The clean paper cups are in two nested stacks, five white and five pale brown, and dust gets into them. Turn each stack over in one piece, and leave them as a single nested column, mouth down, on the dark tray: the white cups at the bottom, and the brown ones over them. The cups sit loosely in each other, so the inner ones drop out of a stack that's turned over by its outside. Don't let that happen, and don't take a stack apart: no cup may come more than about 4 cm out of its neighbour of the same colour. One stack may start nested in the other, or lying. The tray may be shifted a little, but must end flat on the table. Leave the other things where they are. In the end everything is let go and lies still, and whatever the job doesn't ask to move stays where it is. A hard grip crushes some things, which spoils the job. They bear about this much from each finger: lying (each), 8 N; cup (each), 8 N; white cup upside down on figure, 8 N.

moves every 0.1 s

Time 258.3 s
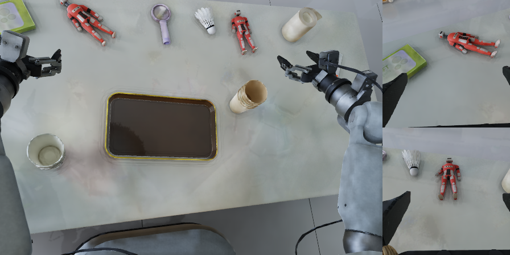C567 R628674362472556578594501534101e626635212 L463679345516560578598498481101e484634197

L501500490
L501499480
L503496458502504499500
L504492442503507499500e488481442
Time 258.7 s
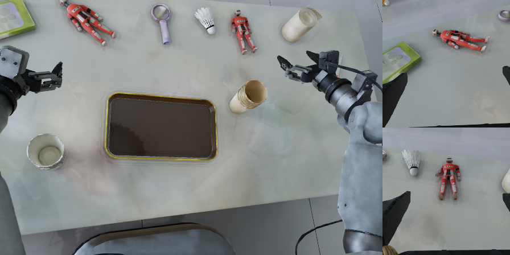C567 R628674362472556578594501534101e626635212 L465678334520558579597497477101e484631187

L500492431503507500500e485472433
L503488429504509500500
L503490427504510499500
L501491427504510500500
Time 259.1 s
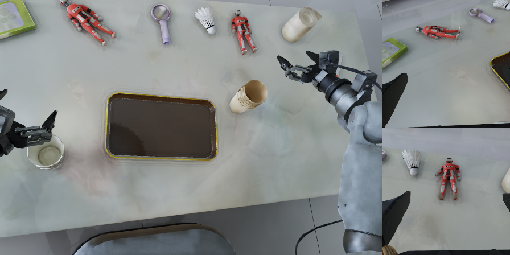C567 R628674362472556578594501534101e626635212 L468672306532551579593498463101e480619163

L500501427503510500500
L501508428504510499500
L499517439502506499500e498472472
L497523449500503499500e498478480
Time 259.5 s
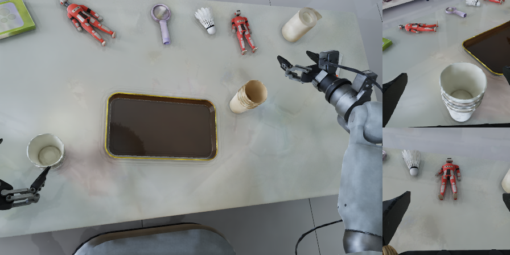C567 R628674362472556578594501534101e626635212 L469675281542546578588500452101e481608149

L500519467
L500515479
L501506491
L501503496
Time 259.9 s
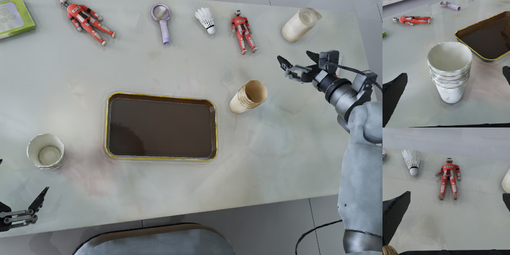C567 R628674362472556578594501534101e626635212 L469679273543546577587499451101e482606146

hold
hold
L502505502500500500491
L503510505500500501491
L505521513500500501493
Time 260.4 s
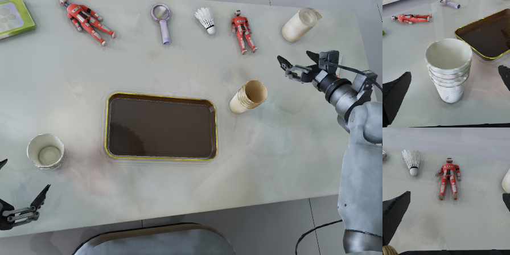C567 R628674362472556578594501534101e626635212 L470683274543547577587500451093e482607148

L507529519e493515517
L511531523500500501500e493517520
L512531523
L512523523
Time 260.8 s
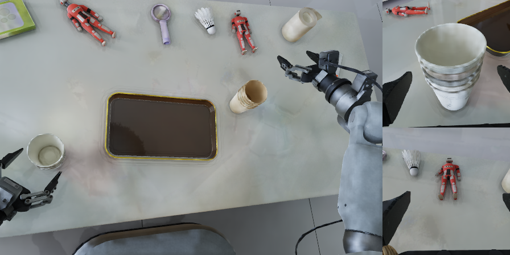C567 R628674362472556578594501534101e626635212 L474695283543548577587501451092e480614155

L510518521
L507510515
L505506510e494503506
L501503504e493499502
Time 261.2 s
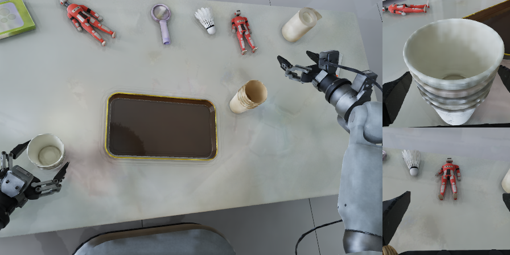C567 R628674362472556578594501534101e626635212 L477699288543547577587501451092e480617159

hold
hold
hold
L499500501500500500477
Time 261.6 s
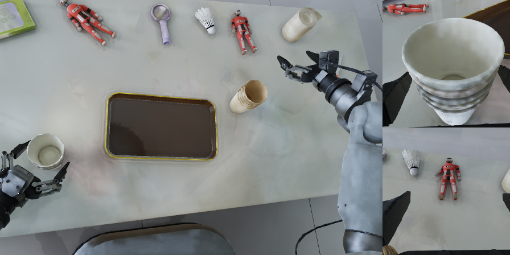C567 R628674362472556578594501534101e626635212 L477699288543548577587501451089e479617159

L500500501500500500477
L500500501500500500483
L500500500500500500495
hold
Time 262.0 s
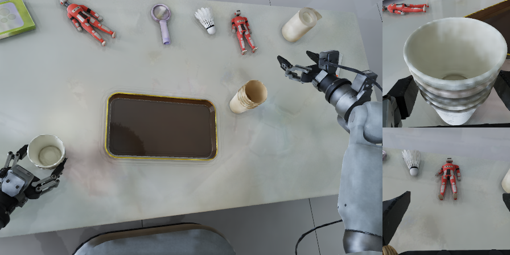C567 R628674362472556578594501534101e626635212 L477699288543548577587501451072e479617159

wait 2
L500490500
L500480500
L499473501
L499473500
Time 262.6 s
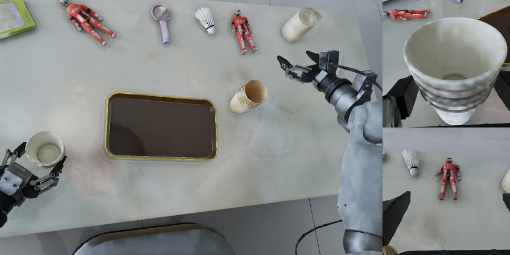C567 R628674362472556578594501534101e626635212 L477692289543548577587501451072e479615157

L499484500
L499494500
hold
hold
R500500491 L508497502
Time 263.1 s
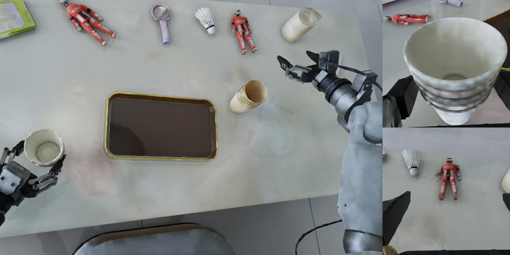C567 R628674361472556578594501534101e626635211 L477689289543548577587501451072e479613155

R499501482501499501500 L516495505
R498502462509495505500 L536490512501502500500
R498503447515493508500e510487444 L550486517501503500500
R503513434516492510500e515482442 L560482521501505499500e503503502
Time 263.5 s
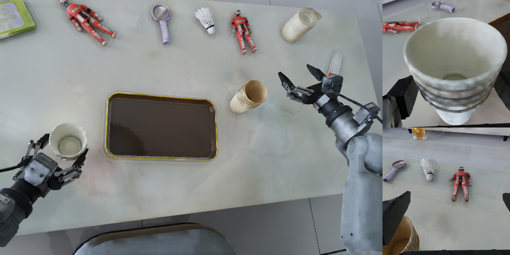C567 R626671346460537584591502542101e627632197 L491685294544548576586501449072e483615155

R502514432517490510500 L561480523501506499500e497504507
R502516432517490510500 L562481522501507500500
R502514434518491511500 L563481522501507500500
R503514444513494509500e511493491 L562480523501507500500
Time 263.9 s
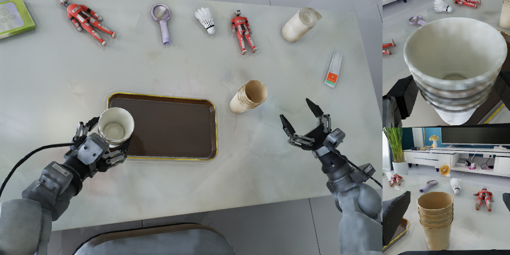C567 R625672320444505583583501556101e629628186 L515679302550549571581501442072e483618159

R504515453508496506500e513493492 L562480524502507500500e495514521
R499510467503496502500 L562480524502507499500e493514525
R499509480 L563482521501507500500
R499502491 L562482522501507500500
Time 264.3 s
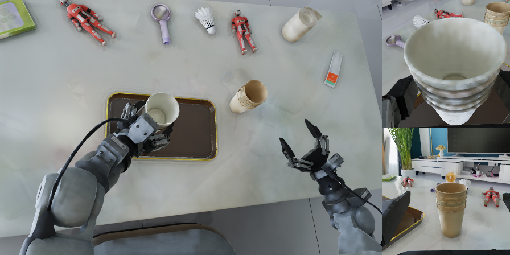C567 R625675308441500580580501559101e632626183 L540673311556549567576502435072e484624169

R500500497 L563480522501507499500e503518535
Re508497499 L561482523501507499500e500517540
Re509497499 L562484521501507500500
R498501499 L562485522501507500500
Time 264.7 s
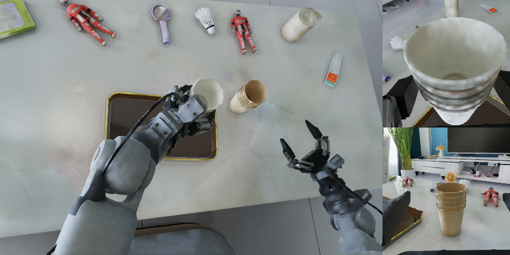C567 R625675308441500581581501559101e634625183 L564667320562548562570502428072e487631185

L563484522501508499500e510514549
L561487522501508500500e506511554
L561489522501508501500
L562490521501508500500
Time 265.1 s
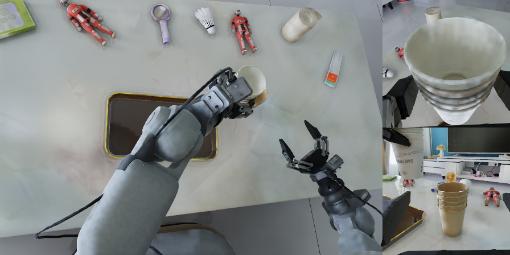C567 R625675308441500580580501559101e633625183 L589662329569547555562502421072e493636204

L561492522501508500500e517502555
L551499519500505500500e512499548
L543503516
L528509508
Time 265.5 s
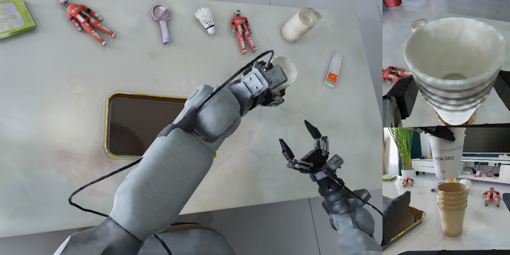C567 R625675308441500580580501559101e634625183 L609661336572547551557502418072e500636220

L515510504e496497518
L503508503e489498513
L501503501
hold
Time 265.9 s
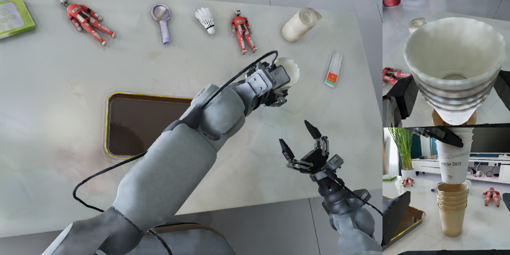C567 R625675308441500580580501559101e634625183 L611663337572547551557502418072e498636224

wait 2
L500504500
L499509500
L498522499e487498508
L497532499e485497511
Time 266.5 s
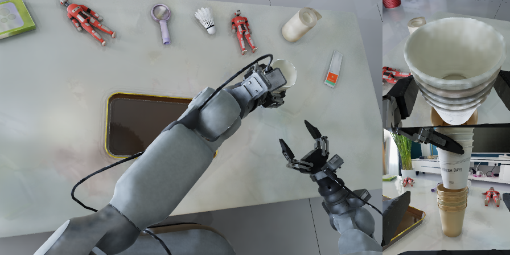C567 R625675308441500580580501559101e634625183 L611668337572546552558502418072e497635226

L497538499
L499536499
L499530500
L499524500e492497512
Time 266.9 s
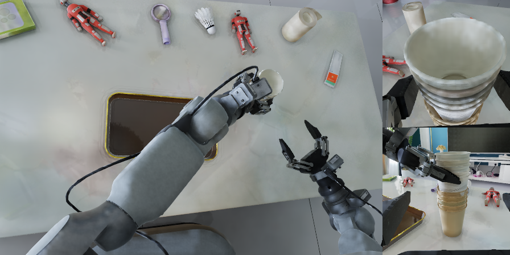C567 R625675308441500580580501559101e634625183 L610681337572547551558502418072e495635227

L499515500e489496515
L499511500
L500505500
hold
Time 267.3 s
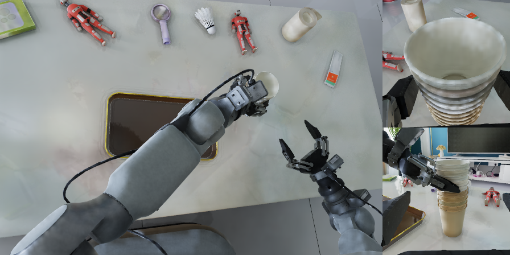C567 R625675308441500580580501559101e634625183 L610685337572547551557502418072e493634231

hold
hold
R500500500500500501491 L501499500500500500523
R500500500500500501491 L501499500500500500523
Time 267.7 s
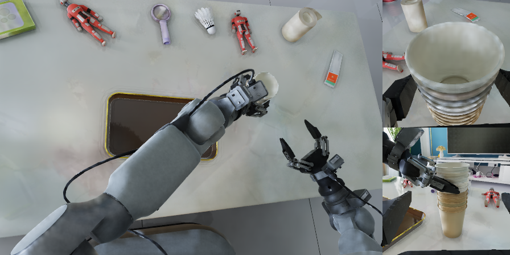C567 R625675308441499581581501559097e634625183 L610684337572547551557502418083e493634231

R500501499500500500493 L500500500500500500517
L500500500500500501505
hold
hold
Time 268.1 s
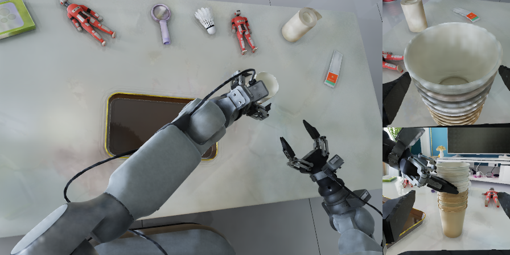C567 R625675308441499581581501559092e634625183 L610684337571548551557502418094e493634231

hold
R497504505 L493496495
R494509510 L486492490
R485518522 L471482480
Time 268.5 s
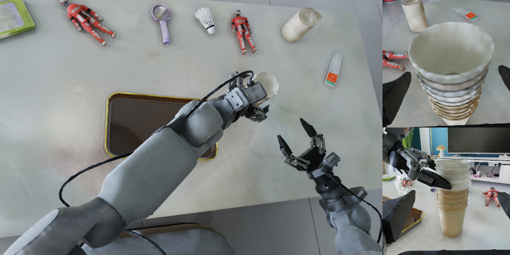C567 R623678311441499581581500559092e633627186 L606682334571548551557503418094e488633228

R479526530 L460473473e452494476
R475528536 L451468475501503499500e442487480
R475529537 L447467479501508499500
R474527538 L441470486501509500500
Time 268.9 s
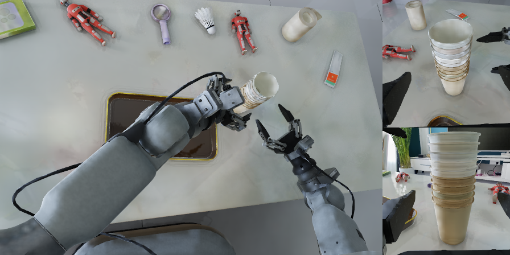C567 R613689325441499580580500559092e629633202 L586671323575548545551502414094e466627221

R474525538500500500500 L437472492501508500500
R477518533 L437474494501508500500
R481512528 L436476496501508501500
R487507518 L435478497501508501500e463471489
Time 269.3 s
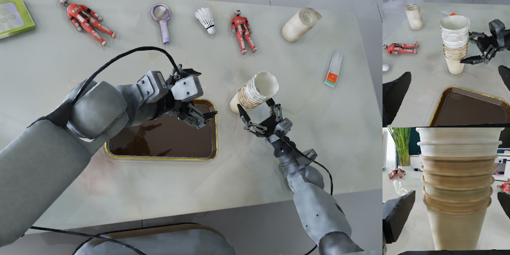C567 R604696337440499580580500560092e625636216 L561661319581548535539502408094e446615218

R493501513 L434479498501507500500e468471489
R499500506 L434481499500506500500
R500500503 L433484499500507501500
L442485501501505501500
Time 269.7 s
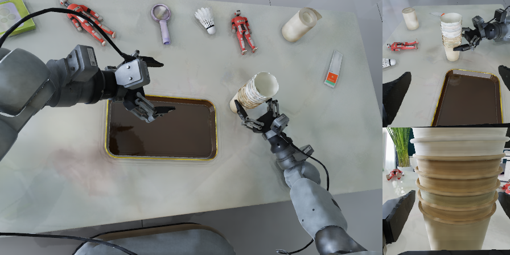C567 R603696339440499580580500560092e623636219 L536653317585547526528502404094e434603215

L449488503501503501500
L467492501
L477496503
L491498500
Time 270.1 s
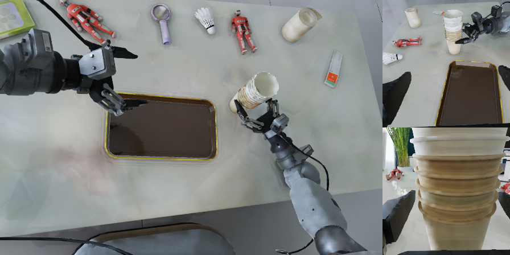C567 R603696339440499580580500560092e623636219 L524650317585547524525503403094e430597214

L496499501e502503497
Le503504498
hold
hold
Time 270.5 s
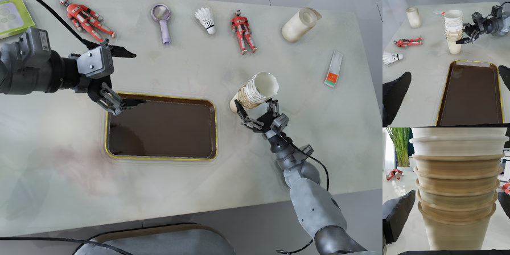C567 R603696339441499580580500559092e623636219 L524650317585547524526503403094e430598213

hold
R500500500500500500477
R500500500500500500477
R500500500500500500484
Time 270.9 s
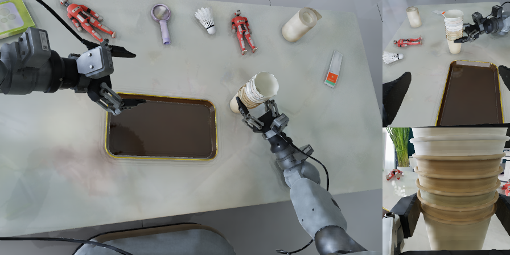C567 R603696339441499580580500559072e623636219 L524650317585547524526503403094e430598213

hold
hold
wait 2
R500490500
R500480500
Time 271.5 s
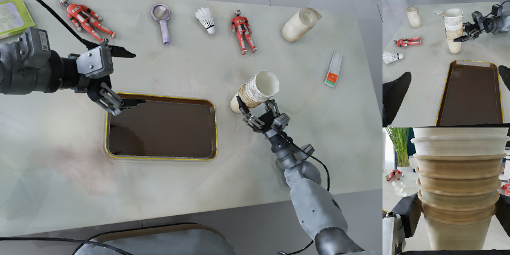C567 R603694339441500581581501559072e623636217 L523650317585547524526503403094e430598213

R500473499
R500472499
R500482499
R500492500e505498493
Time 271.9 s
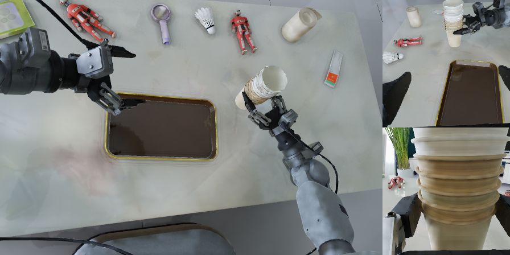C567 R603686339441499581581500559072e622636210 L523650317585547524526503403094e430598213

R500498500e505499497
R498499499
R498499499
hold
hold
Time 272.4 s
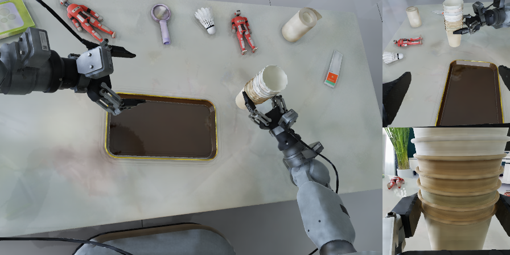C567 R603686339441499581581500559072e623635209 L523650317585547524526503403094e430598213

hold
hold
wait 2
R491500501501498497500
R481501502502495494500
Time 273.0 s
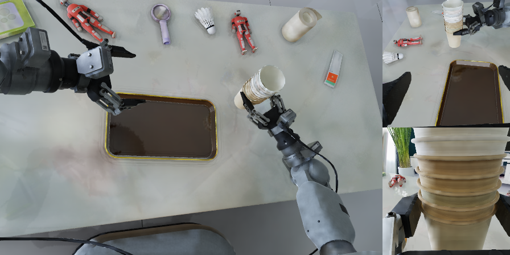C567 R601687339439501579579497561072e624635210 L523650317585547524526503403094e430598213

R466499503505487486500
R456498505507480479500
R459493508509478476500e526495523
R463492507510477476500e528493525
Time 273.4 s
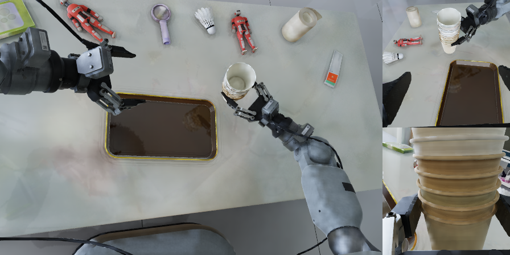C567 R584687340422516560554470578072e630634216 L523650317585547524526503403094e430598213

R464495503509476476500
R463496505509476476500
R464498506510476476500
R465500506510476476500
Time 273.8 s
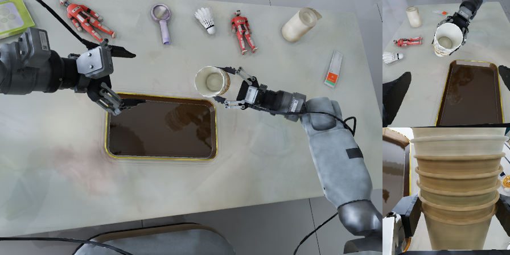C567 R570689340415540534509448585072e636632229 L523650317585547524526503403094e430598213

R465504505509477476500e509490540
R466506505509477476500e506488543
R468510504509476475500
R468512504509476475500
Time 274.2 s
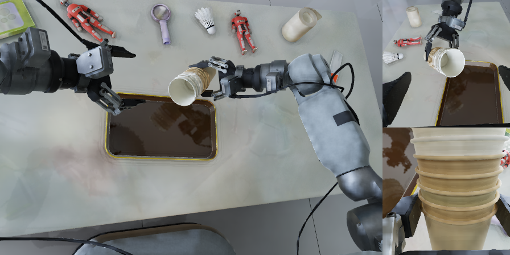C567 R557694341427568513461444573072e636627246 L523650317585547524526503403094e430598213

R469513505509476476500
R472516504508477476500e485482548
R476517503508477475500e485479548
R481517502509476474500
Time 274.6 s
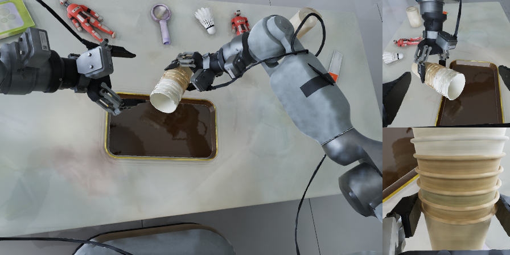C567 R546701341454589502422458546072e628621264 L523650317585547524526503403094e430598213

R482514501510476475500
R484512501510476476500
R485506499516478482500e493484522
R484500497522479487500e513488512
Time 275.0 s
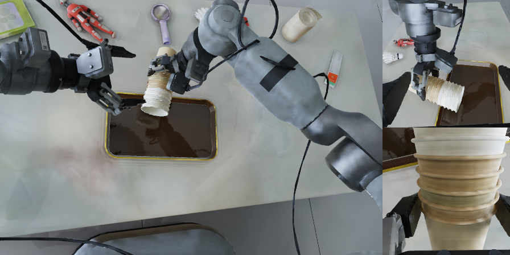C567 R540706341481597512403480511072e621617273 L523650317585547524526503403094e430598213

R489494490527478492500
R480486484529478499500
R483483477528479504500
R483481472527479506500e544496482
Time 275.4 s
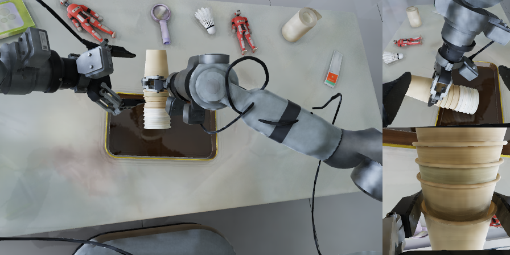C567 R534700337474585546405485474072e635616268 L523650317585547524526503403094e430598213

R489482470526479507500e546491482
R492484468526479508500
R499489467525480510500
R502493466524480512500
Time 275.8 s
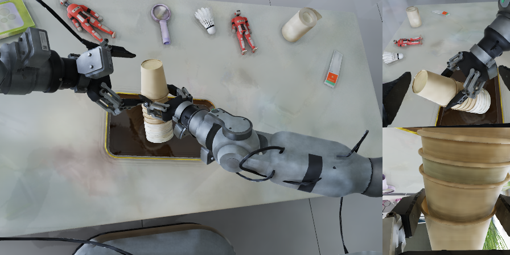C567 R531691327446556564420490441072e652612260 L523650317585547524526503403094e430598213

R510497469523480514500
R515501472522480515500
R523508480519483513500
R524512484516485513500
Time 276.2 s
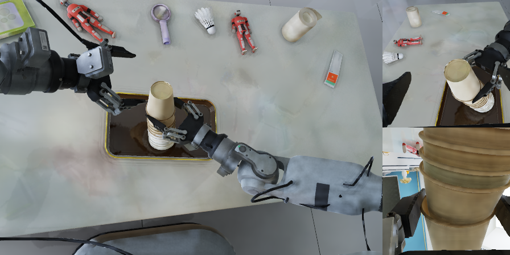C567 R533686315419518556442494419072e660611251 L523650317585547524526503403094e430598213

R522513490513488510500
R520515494510491507500e486535443
R514512498507495505500e482542424
R517509503504499505500e476539425
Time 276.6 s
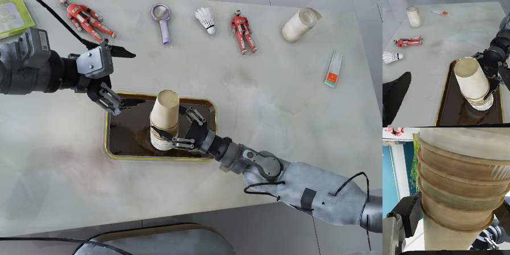C567 R535687310410500544456500410071e656619238 L523650317585547524526503403094e430598213

R520510507501503502500e484520457
R516508509499505499500
R507506504
R504503502
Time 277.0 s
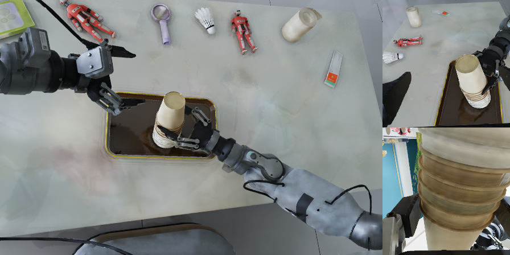C567 R539689311411500546454499411071e653624229 L523650317585547524526503403094e430598213

R504503502
R503503502
R503503502
R502503501
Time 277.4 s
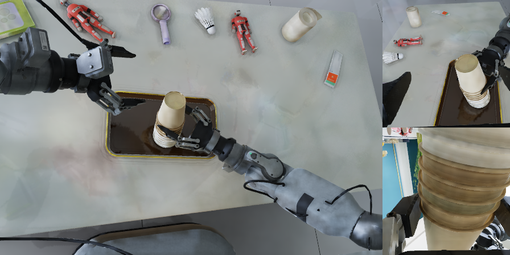C567 R539689312411500546454500411071e653624229 L523650317585547524526503403094e430598213

R502502501
R501502500
hold
R502501498501499500500
R502501496
R503501492504498498500
R502500487506496497500
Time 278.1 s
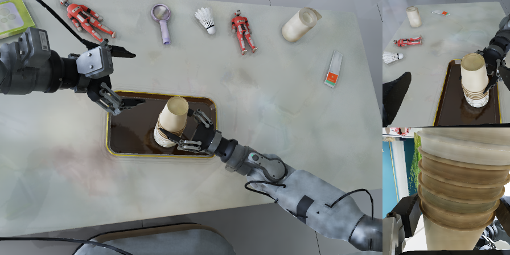C567 R541690309410500543457505410072e651625225 L523650317585547524526503403094e430598213

R504499489505496498500
R503497492505497499500e477513467
R502496497504499500500e481510475
R502495499
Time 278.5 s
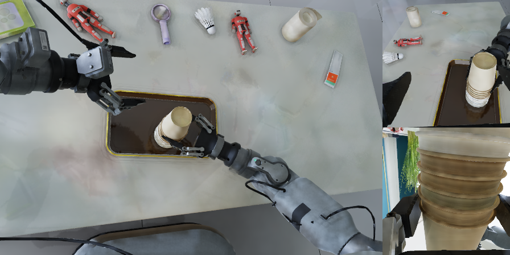C567 R542691306408501540460511409072e645629215 L523650317585547524526503403094e430598213

R500496500
R497495499
R497495499
R496495499
R496495499
R496495499
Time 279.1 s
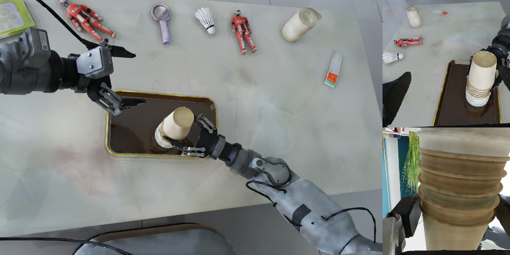C567 R543691306409501540460511409072e645629214 L523650317585547524526503403094e430598213

R497495500
R498497500
R499498500
hold
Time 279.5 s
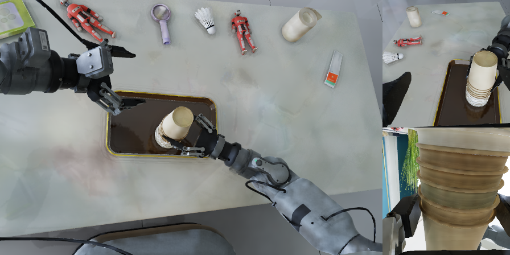C567 R542690306408500540460511409072e645629214 L523650317585547524526503403094e430598213

hold
hold
R500500500500500500524
R500500500500500500524
R500500500500500500517
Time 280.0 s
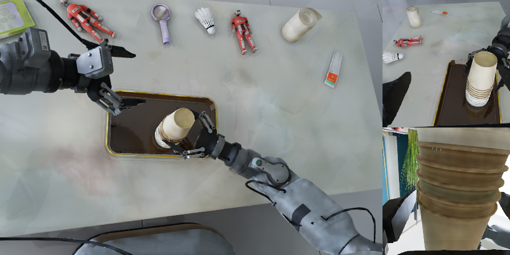C567 R542690306408500540460511409093e645629213 L523650317585547524526503403094e430598213

hold
hold
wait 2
R506496497
R513491495
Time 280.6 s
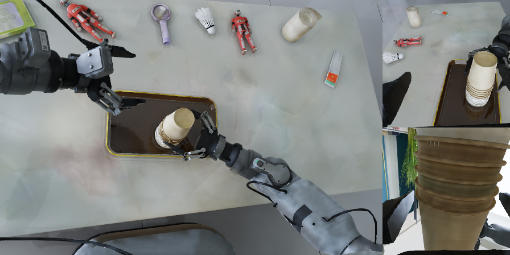C567 R543689305408500540460511409095e647627212 L523650317585547524526503403094e430598213

R530484489496500498500
R541478484492500497500e550467486
R541478483492500497500e550463488
R532481482492500497500
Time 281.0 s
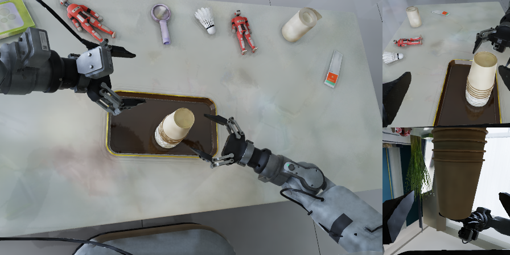C567 R559682299409508540460503409095e663617208 L523650317585547524526503403094e430598213

R520486486495500498500
R513490493498500499500
R505495498
R503499499
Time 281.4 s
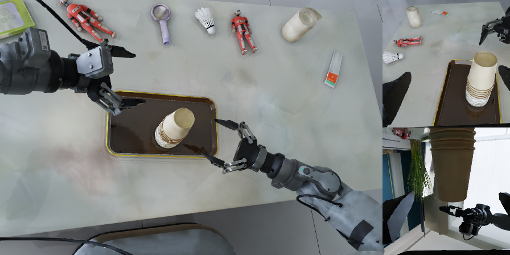C567 R564679296409510540460501408095e669611205 L523650317585547524526503403094e430598213

hold
hold
hold
hold
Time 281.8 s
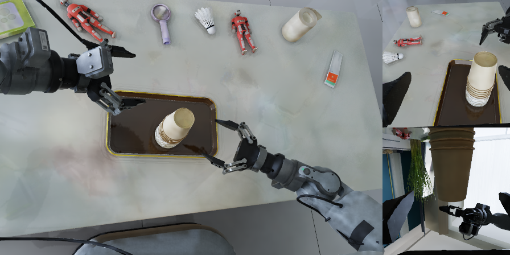C567 R564679296409510540460500408095e669611205 L523650317585547524526503403094e430598213

hold
hold
hold
hold
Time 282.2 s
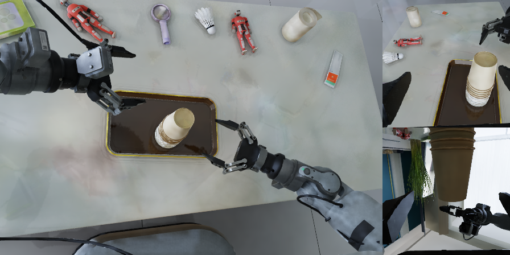C567 R564679296409510540460500408095e669611205 L523650317585547524526503403094e430598213

hold
hold
hold
hold
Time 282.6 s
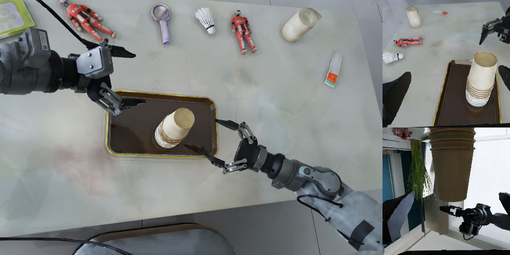C567 R564679296409511540460500408095e669611205 L523650317585547524526503403094e430598213

done
